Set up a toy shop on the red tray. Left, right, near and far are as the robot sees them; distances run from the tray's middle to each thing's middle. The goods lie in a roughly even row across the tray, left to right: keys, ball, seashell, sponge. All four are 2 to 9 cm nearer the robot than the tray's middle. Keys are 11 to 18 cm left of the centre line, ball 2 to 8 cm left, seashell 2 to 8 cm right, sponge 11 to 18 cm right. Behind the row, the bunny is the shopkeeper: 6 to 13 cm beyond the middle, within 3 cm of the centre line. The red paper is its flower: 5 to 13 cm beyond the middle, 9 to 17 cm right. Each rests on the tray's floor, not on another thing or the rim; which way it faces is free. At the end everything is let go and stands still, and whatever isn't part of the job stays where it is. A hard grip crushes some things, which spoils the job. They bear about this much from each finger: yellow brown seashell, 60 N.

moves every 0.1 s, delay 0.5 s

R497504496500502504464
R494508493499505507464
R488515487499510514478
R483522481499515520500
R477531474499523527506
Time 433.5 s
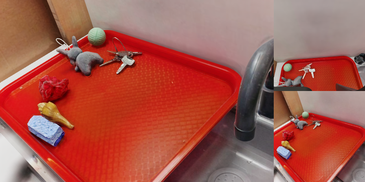C538 R471529360558566547565497424074

R473538470499529532500
R470542468498535535500
R469546467497539536500
R469551466495543536500
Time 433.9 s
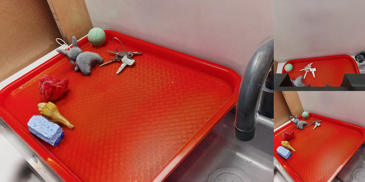C538 R470529359557568545561502420040

R468554464494545535500
R467557462492546533500
R467557462491547530500
R470555465490547526500
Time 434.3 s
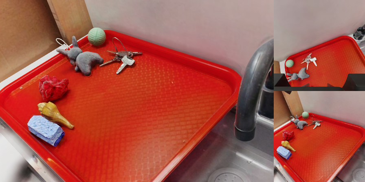C538 R464535353549580534534518408037

R472554467489546523500
R477551471489540518500
R480548474489535515500
R484541478490526512500
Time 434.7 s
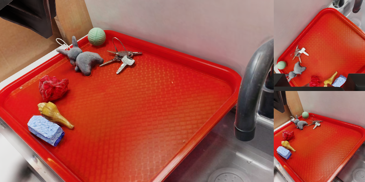C538 R458546346536592516489521403037

R487535482491519509500
R490525486493512507500
R493518489495508505500
R496513491496505504500
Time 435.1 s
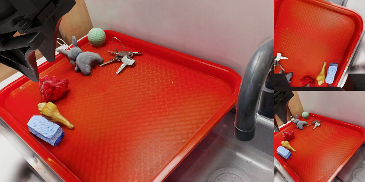C538 R452559340523597499452510413037

R496513491496504504500
R495513492496504504500
R495513492496503504500
R495511493496503503500
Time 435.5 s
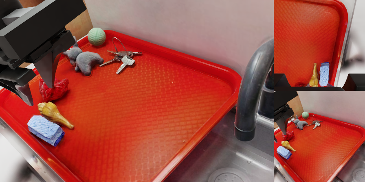C538 R450564337518598492441504419037

R498506495497502502500
R500502498
hold
hold
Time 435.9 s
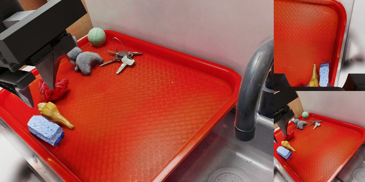C538 R450566336516598490439502421037

hold
hold
R497500498500500505500
R495500496500500509500
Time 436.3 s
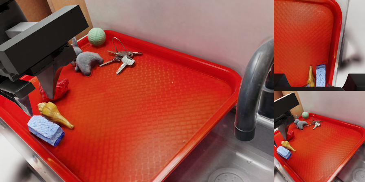C538 R449568335514598488438499422037

R497506497501500515500
R498509502502499519500
R499515506504497515500
R499519508505496510500
R498516507505496505500
R498517506505496503500
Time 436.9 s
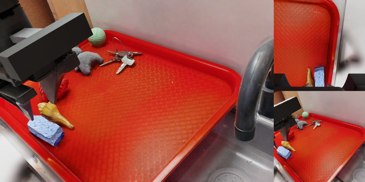C538 R449570333508599485435494424037

R496515505504496502500
R497513504504496502500
R497509504504497502500
R497508504503497502500
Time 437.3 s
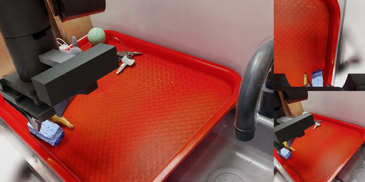C538 R450575333495599485435485425037

R497505504503497502500
R497503504503497502500
R497502504503497502500
R497501504503497502500
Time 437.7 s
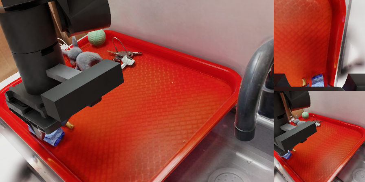C538 R449580333494599485436484425037

R496501504503497502500
R497501503503497501500
R497501502502498501500
R498500502
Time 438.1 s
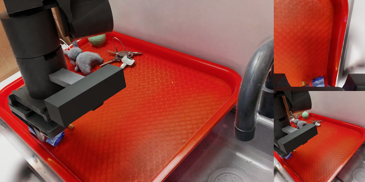C538 R449581333493599485436484425037

hold
hold
R500499501500500500495
R500499501500500500495
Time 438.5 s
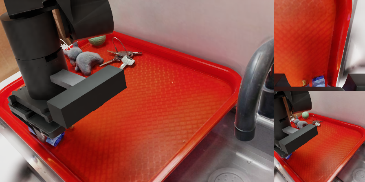C538 R449581334492599487437485423037

R500499501500500500490
R500499500500500500490
R501499499500500500490
R500499499499500500490
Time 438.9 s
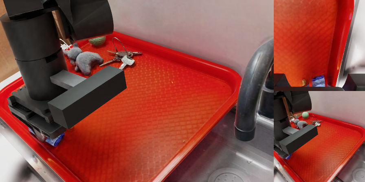C538 R448581334492599487438485423035

R500499499499500500495
R501499499499500500490
R501499499499500500495
R501499499500500500495
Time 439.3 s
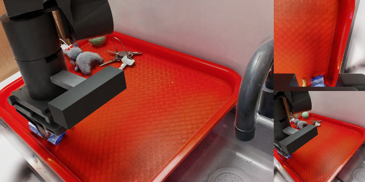C538 R448581334492599488438486423022

R501499499500500500495
R500499500500500500505
hold
hold
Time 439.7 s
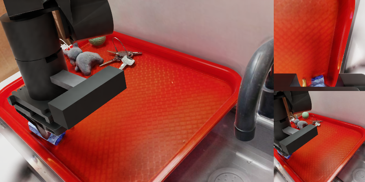C538 R448581334492599488438486423020

R500493499
R499486499
R503476489499504500500
R507468479499507501500
R524470465500514500500
R537476457500517499500
R551487460500519499500
R559497467499518501500
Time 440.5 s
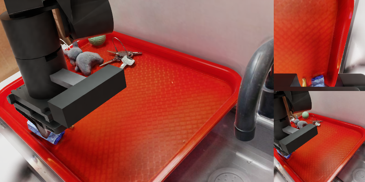C538 R449579334491599488438485423020

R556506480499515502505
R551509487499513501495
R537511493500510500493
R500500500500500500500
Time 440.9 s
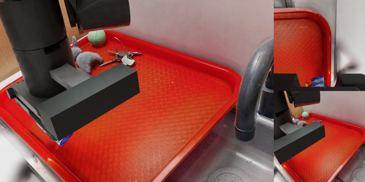C538 R461570322491599491423487438018

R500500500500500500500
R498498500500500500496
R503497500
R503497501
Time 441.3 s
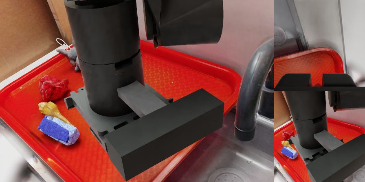C538 R480573317490599492416487448000

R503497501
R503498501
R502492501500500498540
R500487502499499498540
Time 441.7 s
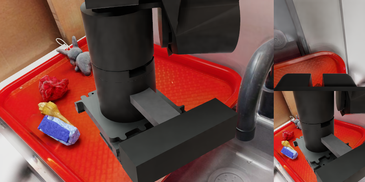C538 R479574317488599492416485448000

R492484507497495496540
R483481511495492493521
R471483520491486489500
R462488524488482486500
R459496524485480486500
R462501522484481485500
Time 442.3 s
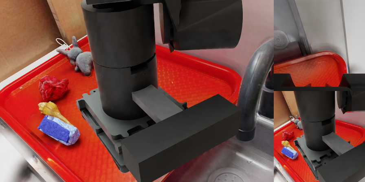C538 R480573317489599492416487448048

R471503516485486486500
R477503512486490487500
R487502506489495488500
R492502503492498489500
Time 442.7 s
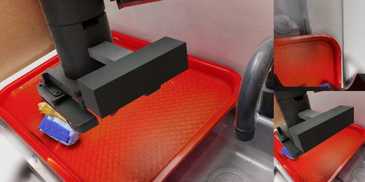C538 R467568326501598482428489432050

R497502499495501492500
R501501497497503494500
R502502496498503495500
R501502497499502496500
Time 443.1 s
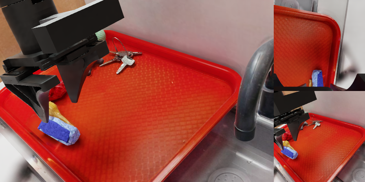C538 R456568332515595471442485420050

R500502498499502496500
R500502498500502496500
R500501499500501497500
hold
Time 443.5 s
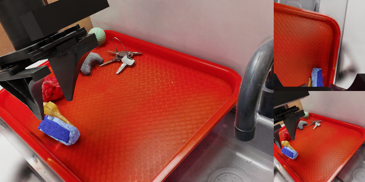C538 R455568332519593468442484420050

R502500501
hold
hold
hold
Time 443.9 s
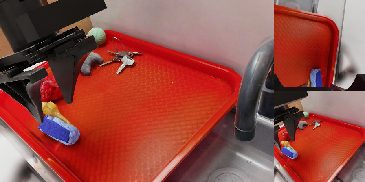C538 R455569332520592467441484421050

hold
R501507502501501499500
R503514504502501499500
R503522504
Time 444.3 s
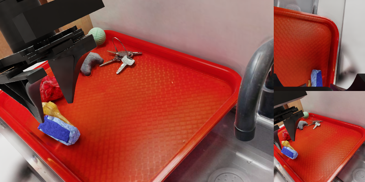C538 R456569332521592467440486421050

R504526504502502499500
R503526503501501500500
R502524502
R502520502499501502500
R501517502
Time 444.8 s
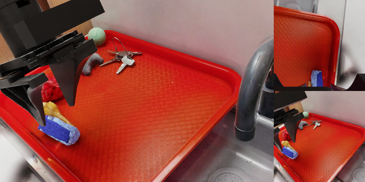C538 R456572332522592468440487421050

R500515501499501503500
R497514499499500503500
R497511498498500503500
R497509499498500503500
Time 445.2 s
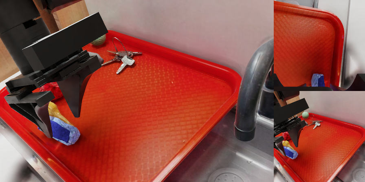C538 R456578332523592468439488422050

R498507499499500503500
R498506499499500503500
R498506499499500503500
R498506499498500503500
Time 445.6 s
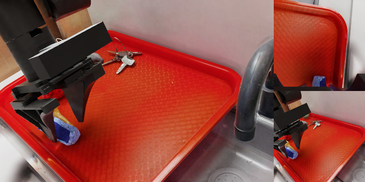C538 R456580332523592468438488422050

R498505499499500503500
R499503499
hold
hold
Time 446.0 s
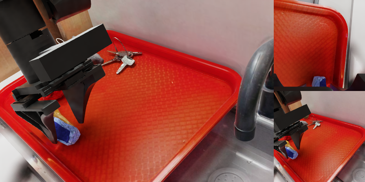C538 R456581332523592468439488422050

hold
R500500501500500501495
R500500501500500501495
R500500501500500500490
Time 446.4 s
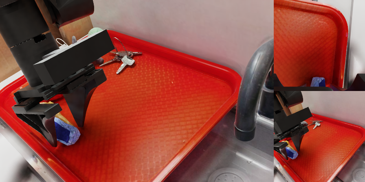C538 R455582332521592467439486422050

R500498502501500500490
R501498502501500500490
R501498501501500500490
R501498501501500499495
R501498501500500499490
R501498501500500499495
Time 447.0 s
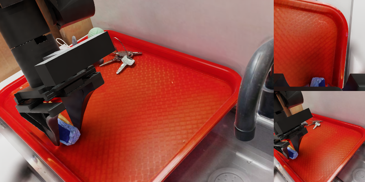C538 R455582332520592466439485422032

R501498501500500499490
R501498500500500499490
R501498500500500499495
R501498500500500499490
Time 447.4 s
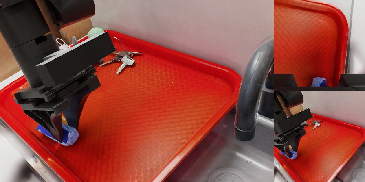C538 R455582332520592467439485422025

R501498500500500499495
R501498500500500500495
R501498500500500500495
R501499500500500500505
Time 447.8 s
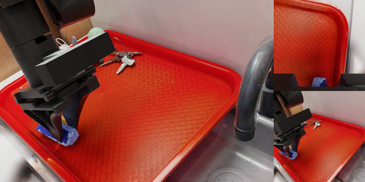C538 R455582332520592467439485422023

hold
hold
hold
R499493498
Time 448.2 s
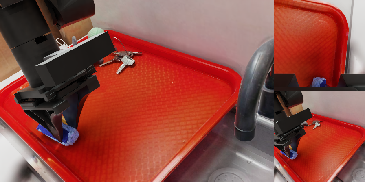C538 R455582332520592467439485422023

R499487496
R509477490
R519470484
R542475474499500500500
R559483469499498500500
R560497468498496502500
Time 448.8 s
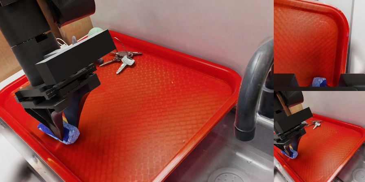C538 R456581332520592467439486422023

R555511471497494504500
R540520481498493504500
R531523488499493503500
R520523494500494502500
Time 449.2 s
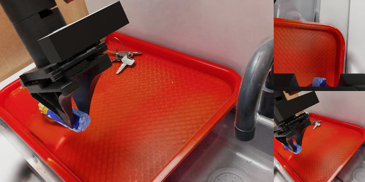C538 R469571327524592468434491425023

R514523497501496501500
R510520499501497501500
R506520499
R502521499
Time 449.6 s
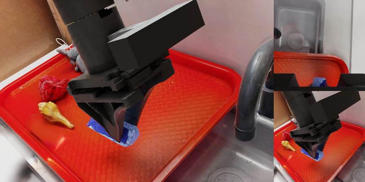C538 R483573318521591466436486425023

R499521498501499503500
R496520498500499504500
R494519497500499504500
R494518497500499504500
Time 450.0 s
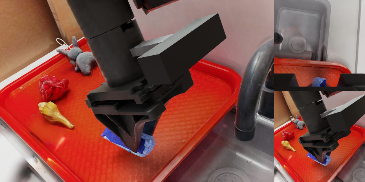C538 R486576317522591466438487423023

R494517498500499504500
R495516498500499504500
R495515498500499504500
R495514498500499504500
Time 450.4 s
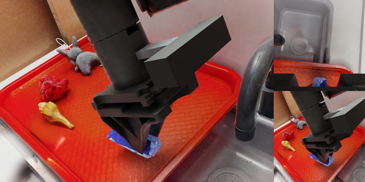C538 R487577318523591467438488423023

R497509498
R500503500
hold
hold
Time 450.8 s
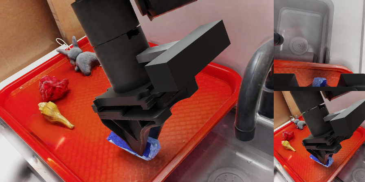C538 R486580317521592467439486422023

hold
R501499500500500499528
R501499500500500499528
R500499500500501500519
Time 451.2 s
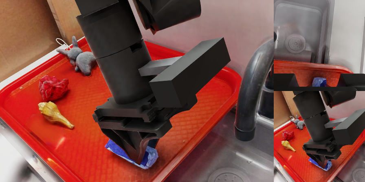C538 R485582317520592467439485422023

hold
hold
hold
hold
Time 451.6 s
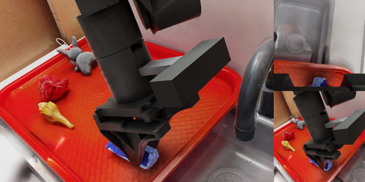C538 R486582317520592467440485422051

hold
R499493500
R499486500
R488472503501501503500
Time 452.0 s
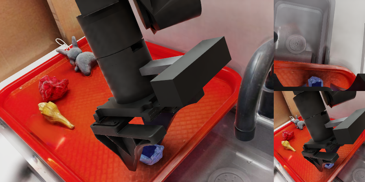C538 R486582317520592467440485422051

R477459506502502506500
R462454520507505505500
R451453532511509503500
R439465546516511503500
R432480552518513505500
R427494551518514508500
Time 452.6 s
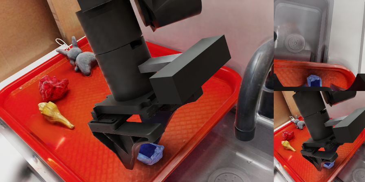C538 R484579317516593467439483422051

R428500549518515510500
R439500544517515508500
R450500539515515506500
R464502528511512505500
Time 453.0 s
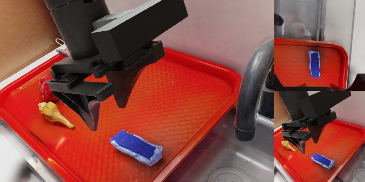C538 R471567329515596478434494425051

R475505518508509504500
R487503510505507502500
R495499507504504499500
R499496507504502497500
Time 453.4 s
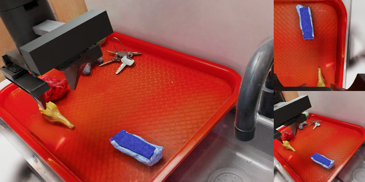C538 R451568342505600492426498433051

R500496506503500497500
R500496505503500497500
R499496505503499497500
R499497504502499497500
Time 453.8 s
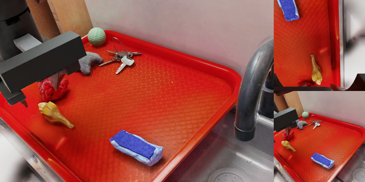C538 R445571345499600495421496439051

R499498502
hold
hold
hold
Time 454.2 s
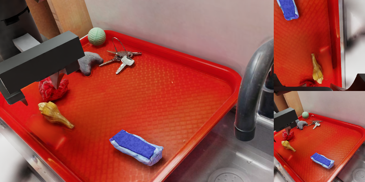C538 R445570346500600497421498439051

R503507501501500499500
R506513503502500497500
R506521503
R506524503
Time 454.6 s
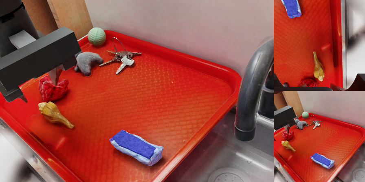C538 R445570347502600498421500439051

R505523502500500499500
R503522501
R503519500499500501500
R501517499
R501514499498500502500
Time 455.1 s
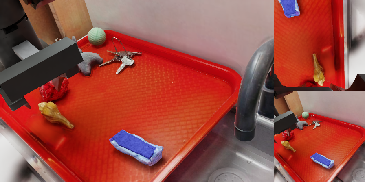C538 R445575347504600500421503439051

R500512498498500503500
R500509498498500503500
R499507498
R499506497
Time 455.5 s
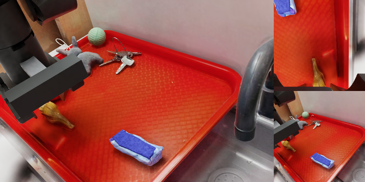C538 R445579347504600500421503439051

R499506497
R499505497
R499505497
R499504498
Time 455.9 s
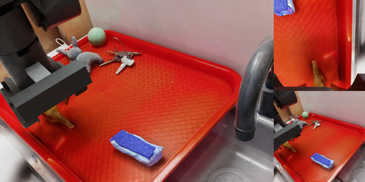C538 R446581347504600499421503439051

R499502499
hold
hold
hold
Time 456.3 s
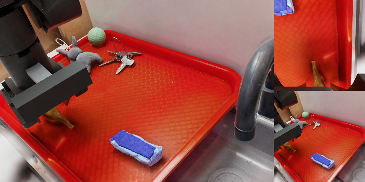C538 R445582347502600499421501439051

R500500500500500500493
R500500500500500500493
R500500500500500500487
R500500500500500500487
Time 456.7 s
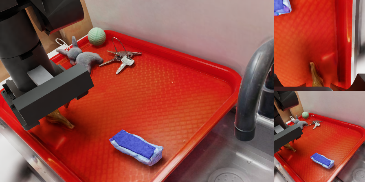C538 R445582347502600498421500439051

R500500500500500500487
R500500500500500500487
R500500500500500500493
R500500500500500500487
R500500499500500500493
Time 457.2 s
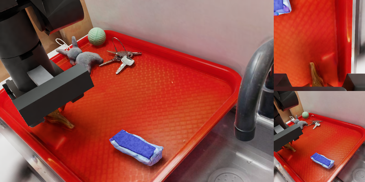C538 R445583347502600498421500439028

R500500500500500500493
R500500500500500500493
hold
hold
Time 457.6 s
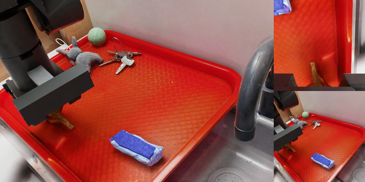C538 R445583347502600498421500439025

hold
R500494500
R500487500
R505477495499495501490
R510466490498491502490
R530467485499482500490
R542475481499473499490
R541491478498470500490
R535502480497469500490
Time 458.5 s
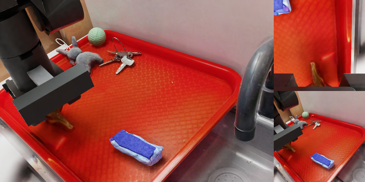C538 R445582347500600497421499438025

R523507485498474500490
R520509490499479499490
R516509495500486498490
R515509498501490497490
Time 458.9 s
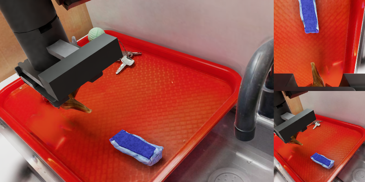C538 R459574342503600499432501427025

R513507501501494496490
R511507501501496496490
R507506501501498498490
R503507499
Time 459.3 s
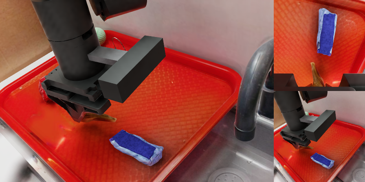C538 R463578337499600497448497414025

R501506499
R500504499
R500503499
R500502499
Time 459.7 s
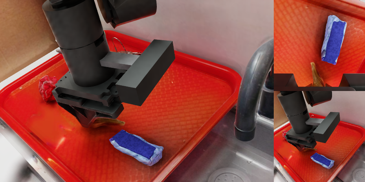C538 R465580338502600498452499412025

R500502499
hold
hold
hold
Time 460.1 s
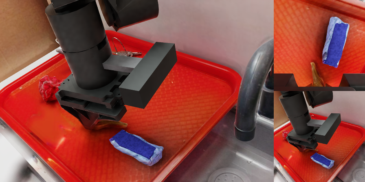C538 R465581338502600498453499412025

hold
hold
hold
hold
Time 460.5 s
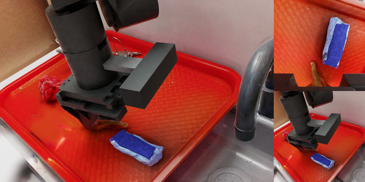C538 R465582337502600498453499412025

R500500500500500500540
R500500500500500500540
R500500500499500500540
R500500500499500500518
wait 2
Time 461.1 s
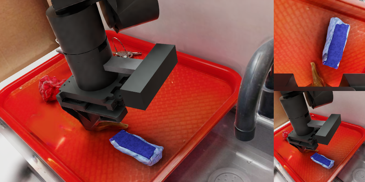C538 R465582337502600498453499412033

hold
hold
hold
hold
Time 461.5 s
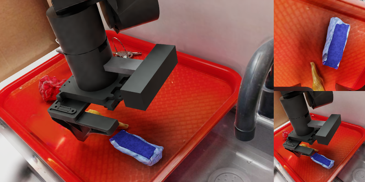C538 R465582337502600498453499412073

R500492500
R500485500
R495472505499500497500
R490458509498500493500
R480455524495501481500
R473457536494503471500
R464472540491505467500
R460488534489509466500
R470497524489513468500
R480497517492515469500
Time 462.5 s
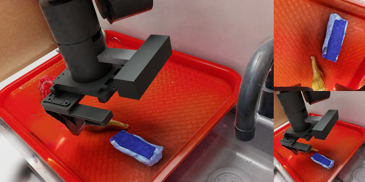C538 R463575340507600496455499411073

R493494509496515474500
R500496505497514479500
R504495500499511486500
R506493498500508490500
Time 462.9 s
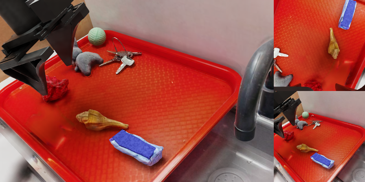C538 R447570357538592489464504407073

R506491498501505493500
R504492499501503496500
R502493499500502497500
R501493499
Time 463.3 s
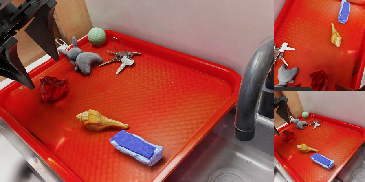C538 R443571361554582481457508410073

R501493500
R500495502
R500497501
hold
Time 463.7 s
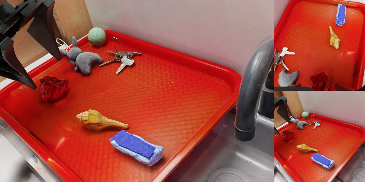C538 R445571360557580480454510412073

hold
hold
hold
R501505505503499499500
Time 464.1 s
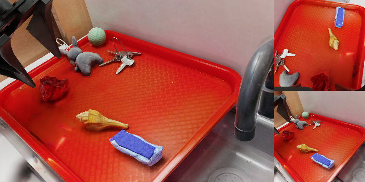C538 R445569360558579479454511412073

R502511509504498499500
R502520508504498499500
R501529506502497499500
R500532501
R500530501
R500524501499498500500
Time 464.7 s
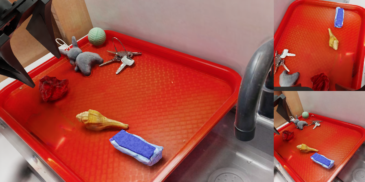C538 R445569361558579480454512412073

R500520501
R500518499
R499518497498498501500
R499515496498498501500
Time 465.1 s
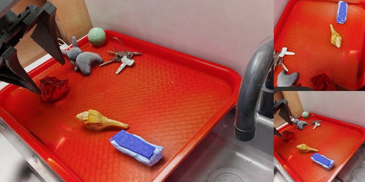C538 R445576361559578481454513412073

R499513497498498501500
R499511497
R499510497498498501500
R499510497498498501500
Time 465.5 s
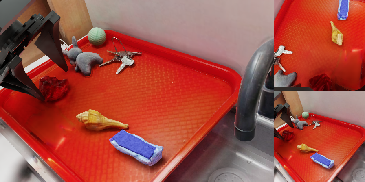C538 R445579361559578481454514412073

R499510497498498501500
R499509497498498501500
R500506498
R500502500
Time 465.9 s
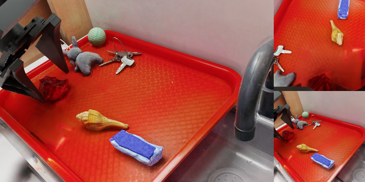C538 R445579361559578481454514412073

hold
hold
hold
hold
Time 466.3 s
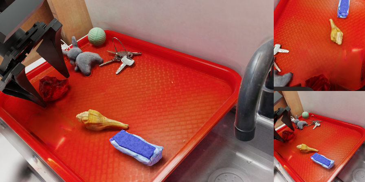C538 R445582360559578481455512411073

R500500500500501500493
R500500500500501500493
R500500500500501500487
R500500500500501500487
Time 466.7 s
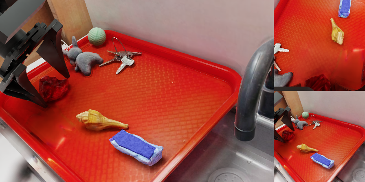C538 R445582361559578481456512411073

R500499500500501500487
R500499500500500500487
R500499500500500500493
R500499500500500500487
R500499500500500500493
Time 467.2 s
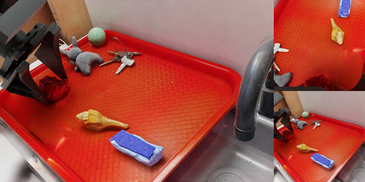C538 R445582361559578481456512411047

R500499500500500500487
R500499500500500500487
R500499500500500500493
R500499500500500500493
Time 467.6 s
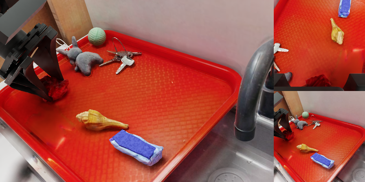C538 R445582360559578481456512411037

R500499500500500500493
hold
hold
hold
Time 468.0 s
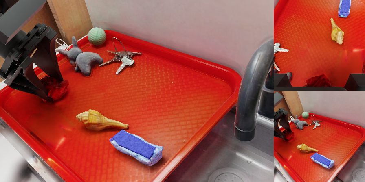C538 R445582360559578481456512411035

R501493500
R501486500
R516477500502500499490
R532469500504500498490
R557469494504500497490
R574472491504498497490
R583481489502495497490
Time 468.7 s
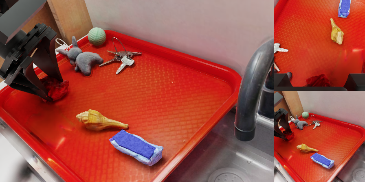C538 R445582360559578480456510411034

R587485490502492497490
R588492491501490498490
R588498491500490499490
R578503492499490500490
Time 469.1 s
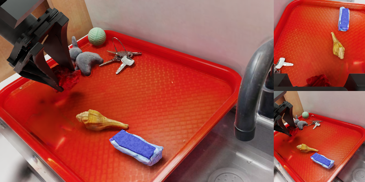C538 R462574355558578477449512415034

R569504495500490499490
R553506499501490499490
R541509501501492499490
R529511503501493499490
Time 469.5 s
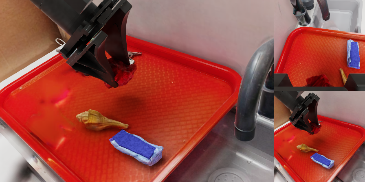C538 R486572348557578476448512415034

R521512504501494498490
R515511504501496498490
R512510504502497498490
R509510502502497498490
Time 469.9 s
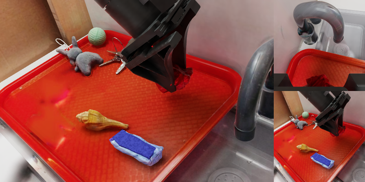C538 R504575344557579477452510413034

R507510501501498499490
R506509500
R503510500
R503509500
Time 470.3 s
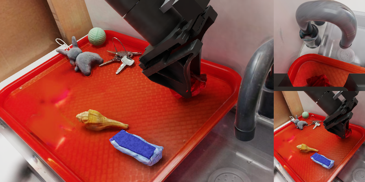C538 R506578344557579479454509412033

R503507500
R503506500
R503507500
R502506499
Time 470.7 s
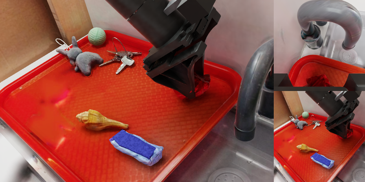C538 R507579345558579479454510412033

R501505499
R499504498
R499502499
hold
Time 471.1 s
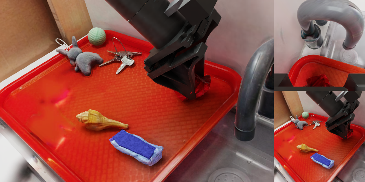C538 R508579345558579480455511411033

hold
hold
R499501500500500500533
R499500500500500500533
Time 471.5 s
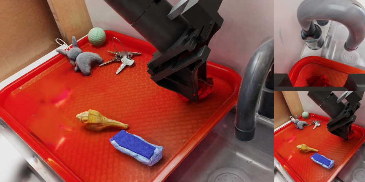C538 R508581345559579480456511411033

R499500500500500500525
hold
hold
hold
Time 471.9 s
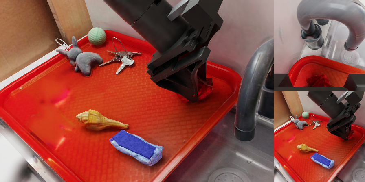C538 R508581345558579481456511411041

hold
hold
hold
R500492500
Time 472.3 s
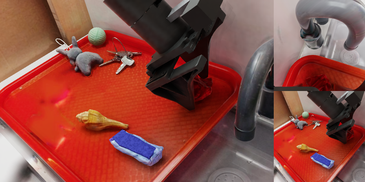C538 R508581344558579480456511411066

R500486500
R491474502500500503500
R482462505499500505500
R470452524502499504500
R462446543505499501500
R451456562508498500500
R446468569510499500500
R445480563510502501500
R448484558509504501500
R458482550509505500500
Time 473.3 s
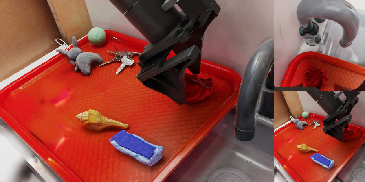C538 R502574348554582481457508410066

R467482545509505499500
R478485532507506498500
R485490523505506499500
R492492512502506499500
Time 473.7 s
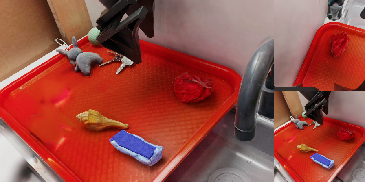C538 R484571371553585492463514408066

R497494506501505499500
R499494502500504499500
R500494501499503499500
R500494501499502499500
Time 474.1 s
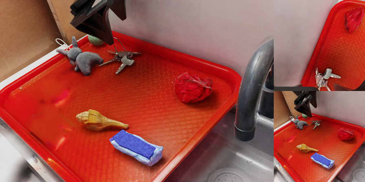C538 R475567384553585499463522410066

R500494501499502498500
R500495501
R499497501
hold
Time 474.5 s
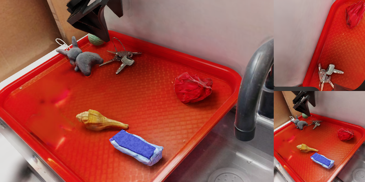C538 R474567385553585499461523411066

hold
hold
hold
hold
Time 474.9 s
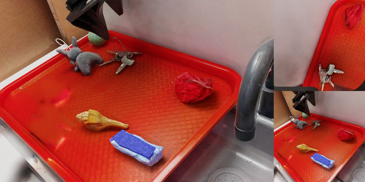C538 R474566385554584498460523411066

R502506503501500500493
R504512505502500499493
R504520505502500499487
R504526505503500499487
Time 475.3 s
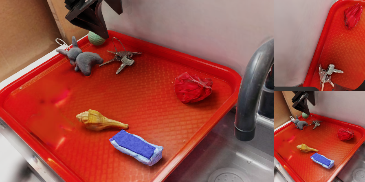C538 R474566385554584497460523411063

R502528502502500499487
R500527500501500500487
R501521501502500499493
R502517502502500499492
R502514501502500499487
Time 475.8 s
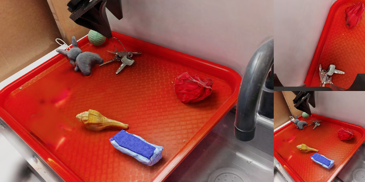C538 R475569386554584497460523411040

R501513501502500500493
R500511499501500500507
R500509499
R500508499
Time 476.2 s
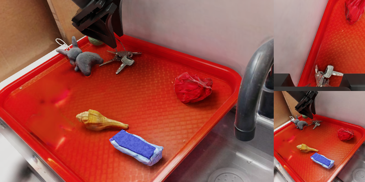C538 R474575385554584496460521411025

R500508500
R501508499
R500506500
R501503500
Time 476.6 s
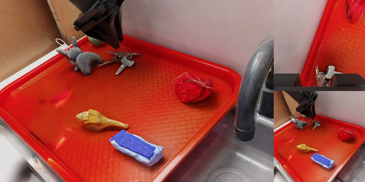C538 R475577385554584496460521411016

hold
hold
hold
hold
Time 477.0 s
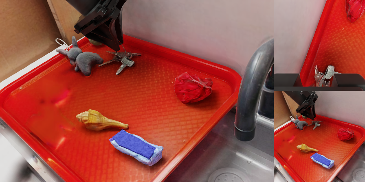C538 R474579385554584496460522411016

hold
R499500500500499500484
R499500500500499500484
hold
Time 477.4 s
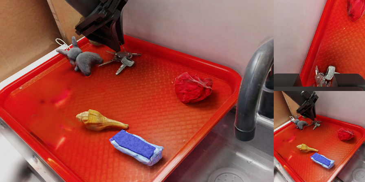C538 R475579386554584497460523411016

hold
hold
hold
hold
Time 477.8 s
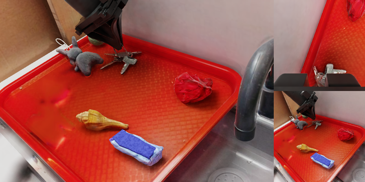C538 R475579386554584497460523411003

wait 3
R499494499
R499487498
R494473494498498502497
R489459490496497504497
R477446490497489504497
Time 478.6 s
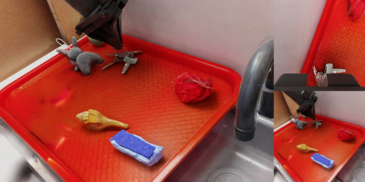C538 R475579386554584497460523411003

R469436494501482502498
R457443494502473501498
R447457494502467501498
R438480490499463501498
R437493489498462501498
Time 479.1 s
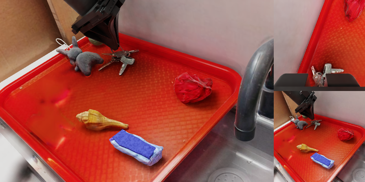C538 R472575383551586496462518409003

R441501493501462498498
R446502499505462495498
R459508503507469494498
R470514506507475494498
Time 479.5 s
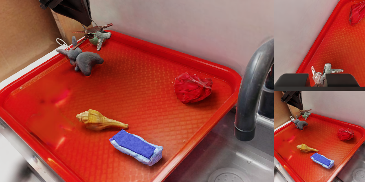C538 R458561381549586514488522403003

R485515508507484495498
R493514509506490496498
R499507512506495496498
R502503514506497497498
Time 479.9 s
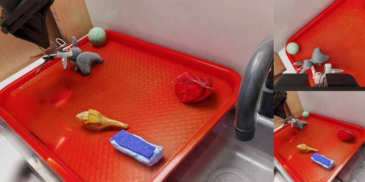C538 R438567374540587528524519405003

R502501513505498497498
R502503509503498498498
R501504506
R500504504
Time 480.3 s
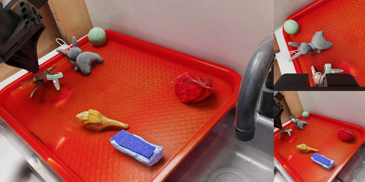C538 R433577372537587533536519409003

R500503503
R500503502
R500502501
hold
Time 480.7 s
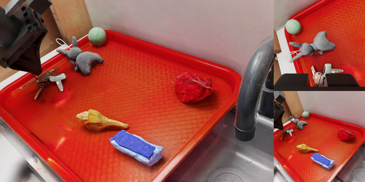C538 R434578373538585536538521410003

hold
hold
hold
hold
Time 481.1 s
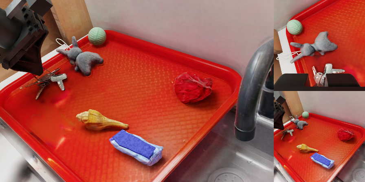C538 R434579374538584538538523410003

hold
hold
hold
R500499499498501500540
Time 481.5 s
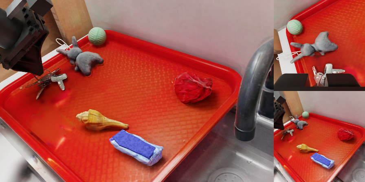C538 R434579374538584538539523411003

R500499499498501500540
R501498500499501500540
R502495502501501500536
R503494503502501499519
R503494504502501499508
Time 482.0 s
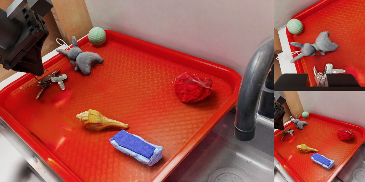C538 R433579374538585538539522411010

R502495503
R502495502
R501497501
R500498500
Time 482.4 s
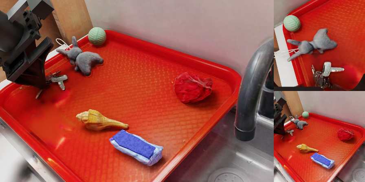C538 R433580373537586536539520410071

R500498500
R500498500
hold
R500492500
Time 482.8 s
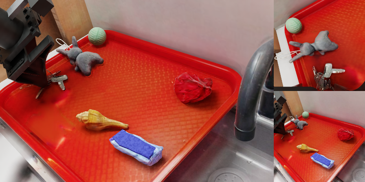C538 R434579374538585536539521410068

R500487500
R503482497498507506500
R506480495497513512500
R513484497497525519500
R518492498498533525500
R519503500497540530500
R517510501497543532500
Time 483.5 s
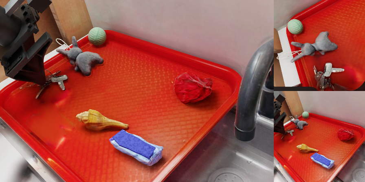C538 R434576374538585536539521410068

R516511504497545531500
R517510507497546529500
R515508508497542524500
R514508508497538520500
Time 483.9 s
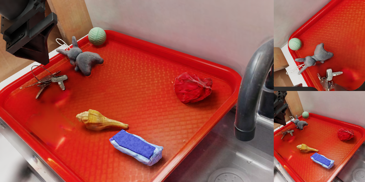C538 R443567377535590527507526404068

R509508506498530516500
R507509505499523512500
R503510502499515509500
R500510501499509508500
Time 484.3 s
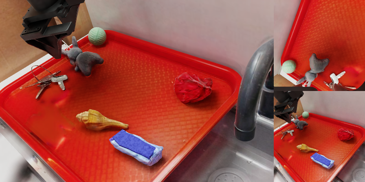C538 R452567380522597514460522411068

R499510500499506507500
R499511500499504506500
R499511500499503505500
R499511500500502505500
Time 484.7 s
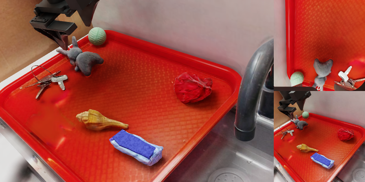C538 R456567383517598509438517423068

R499509500500502504500
R499505500
R499503501
R499502501
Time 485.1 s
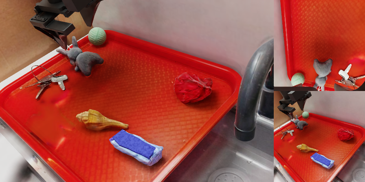C538 R456567383515599508436516425068

R500502500
hold
hold
hold
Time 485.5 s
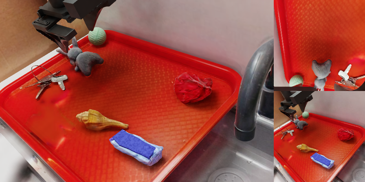C538 R456569383512599508434514426068

R502507502501500499500
R505513504502501498500
R505522504
R504527503
R504525502501501499500
R504521502
R505514503
R504512502502501498500
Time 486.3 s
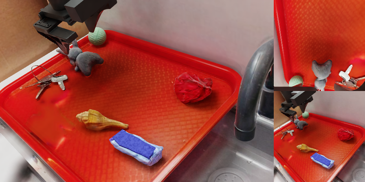C538 R456572383511599508433514427068

R503509502
R502509501500501499500
R502506500
R502504500
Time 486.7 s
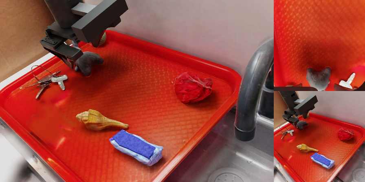C538 R455579382511599507433512427068

R502502500
R502502501
R502502500
R502502500
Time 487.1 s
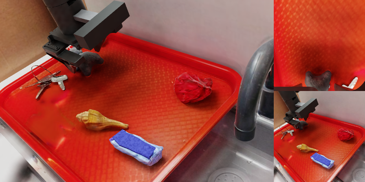C538 R455581383511599507433512427068

hold
hold
hold
hold
hold
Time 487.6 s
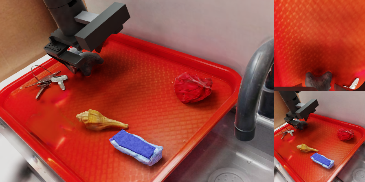C538 R456582383511599508433513427068

R500500499500500500492
R500500499500500500492
R500500499500500500483
R501500500500500500483
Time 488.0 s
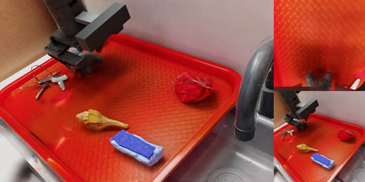C538 R456582383511599508433513427065

R501499500500500500483
R501499500500500500483
R500499500500500500492
R500499500500500500483
R500499500500500500492
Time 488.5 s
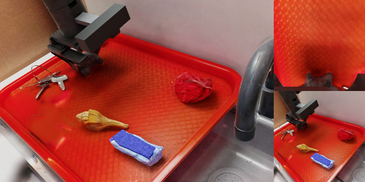C538 R456582383511599508432513427041

R500499500500500500492
R500499500500500500492
hold
hold
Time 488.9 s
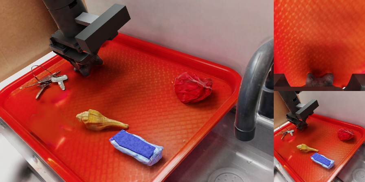C538 R456582383511599508432513428038

hold
R500493500
R500487500
R503478489499503501490
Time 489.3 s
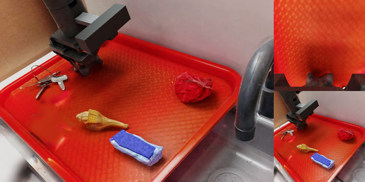C538 R456582383511599508432513428038

R507469478499507501490
R521467465500513500490
R533466457502518498490
R547474459503521498490
R555484464502522498490
R551492477502517499490
R548498490502513499490
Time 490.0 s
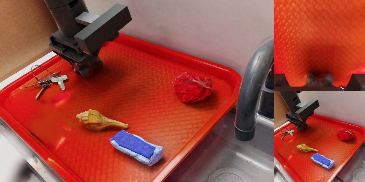C538 R458579377510599505428510432038

R534507497501509500490
R525510501501507500490
R517509502501504499490
R516507505502503497490
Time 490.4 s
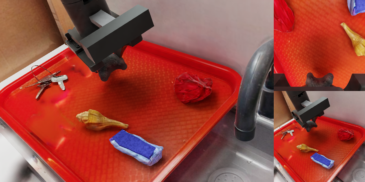C538 R477573364514599505413514452038

R514505506502502496490
R512504506502501496490
R509505504502501497490
R506506502
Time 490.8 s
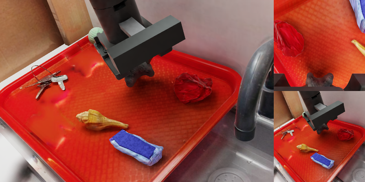C538 R484578362511599502409511459038

R504505501
R502505501
R500504501
R500504501
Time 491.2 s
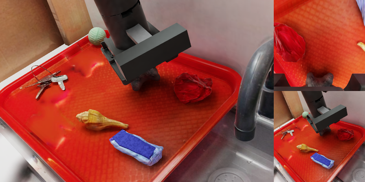C538 R486580362513599503409513461038

R500504501
R500504501
R499503500
R499502500
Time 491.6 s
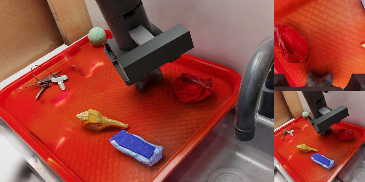C538 R487580363515599504409515461038

hold
hold
hold
R500500501500500501524
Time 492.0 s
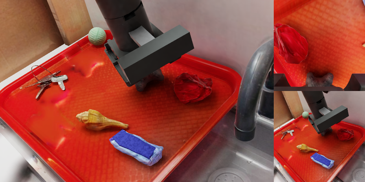C538 R487581363515599504409515461038

R500500501500500501524
R500500501500500501517
hold
R501497501
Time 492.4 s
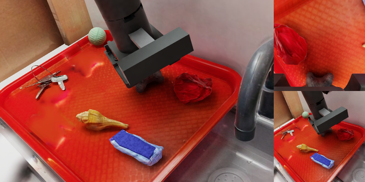C538 R487581363515599504409515461038

R501497500
R501497500
R501498500
R501498500
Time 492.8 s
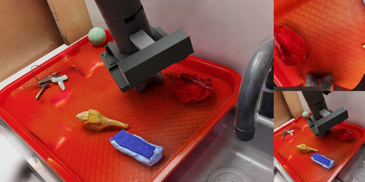C538 R487582362514599503409514462060

R500491500
R499485499
R492472503499498501500
R486460506499497501500
R477454528503492496500
R469450549508487490500
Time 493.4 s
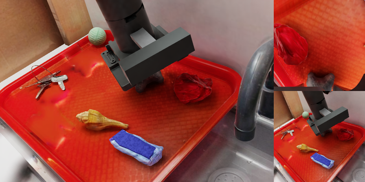C538 R488581363515599504409515462060

R459457568511482486500
R457467575512481484500
R458481573512483485500
R460490569511484485500
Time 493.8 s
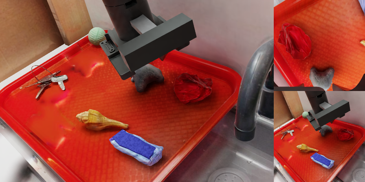C538 R487574364513599503409513461060

R466495557509487486500
R473497549508490486500
R484503532506494490500
R490510518503497493500
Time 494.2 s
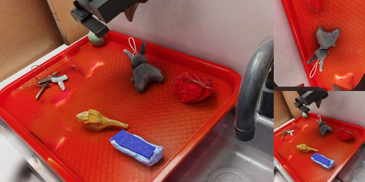C538 R472565387522596516422527443060

R496512507501499495500
R499511502499500496500
R498509502
R497507502
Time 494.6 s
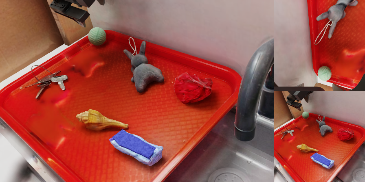C538 R461564403528592527435539435060

R497506502
R497505502
R496505502
R498503501
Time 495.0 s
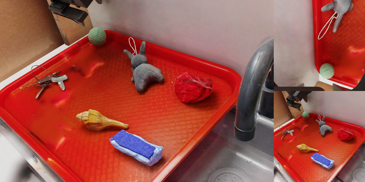C538 R461566404530592527436540435060

hold
hold
hold
hold
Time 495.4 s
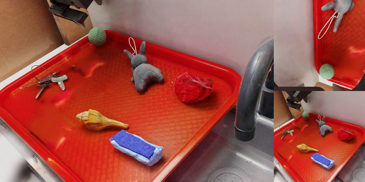C538 R460567405531591527437541434060

hold
R501505501502500500492
R503510504503500499492
R503518503502500500494
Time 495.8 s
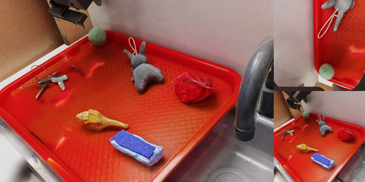C538 R460567405532591527437542435060

R504522504
R503522503
R502519501
R503513502
R504508503502500500500
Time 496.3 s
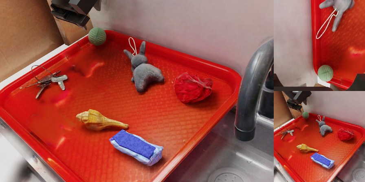C538 R460572405532591528437542435047

R503506503
R502506501501500501500
R501505500
R501503500
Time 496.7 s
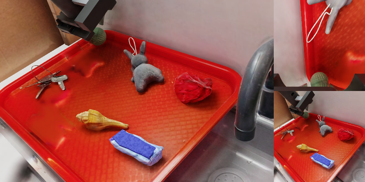C538 R459578404532591527437541434046

hold
hold
hold
R501501500500500501493
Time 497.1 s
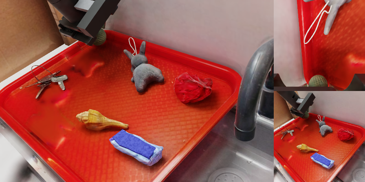C538 R460580405532591527437542435046

R500501500500500501493
R500500500500500501487
R500500500500500501487
R500499500500500500487
R501499500500500500487
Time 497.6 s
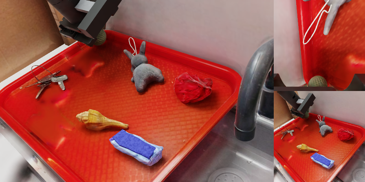C538 R460580405532591527437542435040

R500499500500500500487
R501499500500500500487
R501499500500500500493
R500499500500500500493
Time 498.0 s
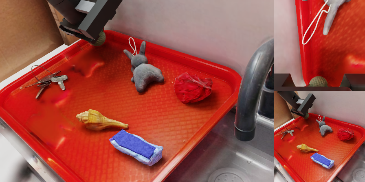C538 R460581405532591527437542434029

R501499500500500500493
hold
hold
hold
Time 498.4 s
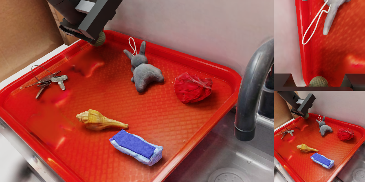C538 R460581405532591527437542434028

R500492500
R500485499
R497477485
R494469470
R489467446
R485471428
R481484415
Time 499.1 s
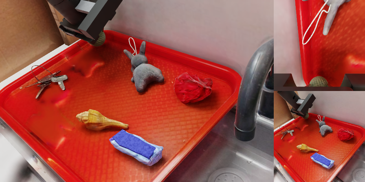C538 R460581405532591527437541434028

R479494411498496500490
R479502421498495500490
R480505433498494499490
R484508454499492498490
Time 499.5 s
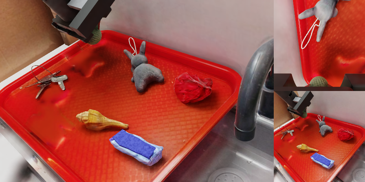C538 R459573392533590528435543438028

R486511466500492498490
R489512479500492499490
R493512488501493498490
R497508497502494496490
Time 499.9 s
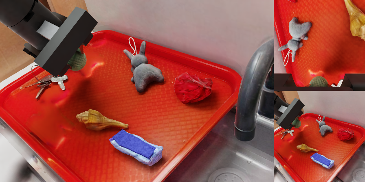C538 R455572365533591526432542440028

R499506501502495495490
R500505502502496496490
R500505501501496497490
R500504501501497497490
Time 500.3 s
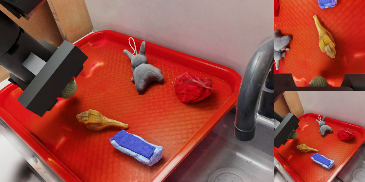C538 R451577355530592525433539437028

R499503500500497498490
R499503500500497498490
R499502500500497498490
R499502500500497498490
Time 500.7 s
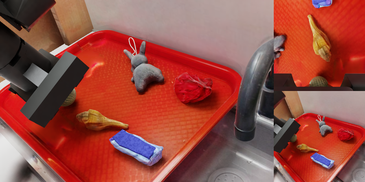C538 R451579355530591527434540436028

R499501500500498498490
hold
hold
hold
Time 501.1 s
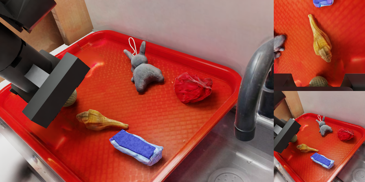C538 R451580355530591527434540436028

hold
hold
hold
R500499500500500499533
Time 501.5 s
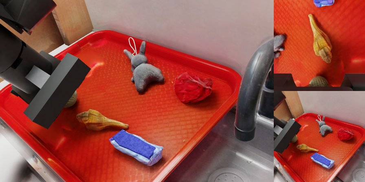C538 R451580355531591527436541435028

R500499500500500499533
R500499499500500499524
hold
hold
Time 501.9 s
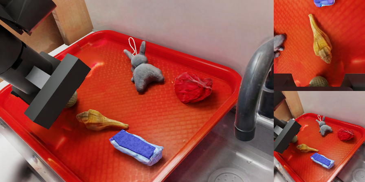C538 R451580355531591527436541435028

hold
hold
hold
hold
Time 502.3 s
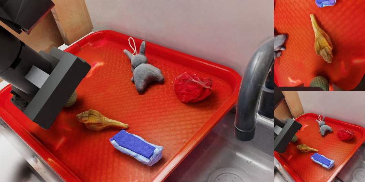C538 R451580355532591528437542435060

R499495500
R499489499
R494479494495497504500
R490470488491494507500
R499457487488485506500
R505452485485478505500
R512457483482471504500
R513468481480465505500
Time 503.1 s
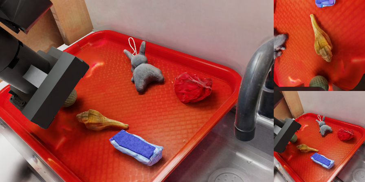C538 R450579354531591527437541434059

R511481481480466506500
R510487481482468506500
R507492485487475504500
R507495488490481503500
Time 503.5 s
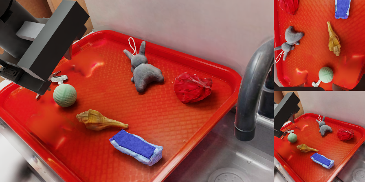C538 R455562353528593523450535421059

R504498491494488502500
R503499494495494502500
R502500495497497502500
R503499496497499502500
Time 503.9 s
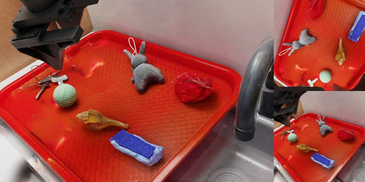C538 R461556351521596517477521405059

R504499497
R505499498
R505499498
R502500498
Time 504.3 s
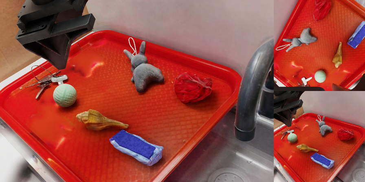C538 R460555349518597515487518402059

hold
hold
hold
hold
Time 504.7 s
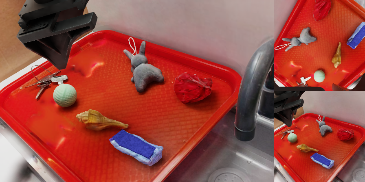C538 R461555349517598514487516402059

hold
hold
hold
hold
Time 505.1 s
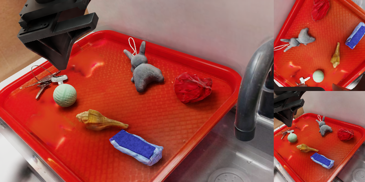C538 R461555348517598513487515402059

hold
hold
hold
hold
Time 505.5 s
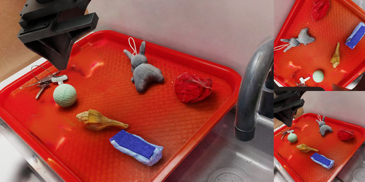C538 R461555348517598513487515402059

hold
hold
hold
hold
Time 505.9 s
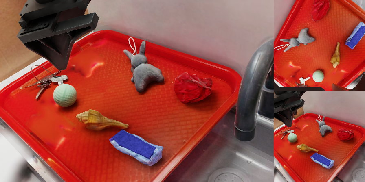C538 R461555348517598513487515402059

done
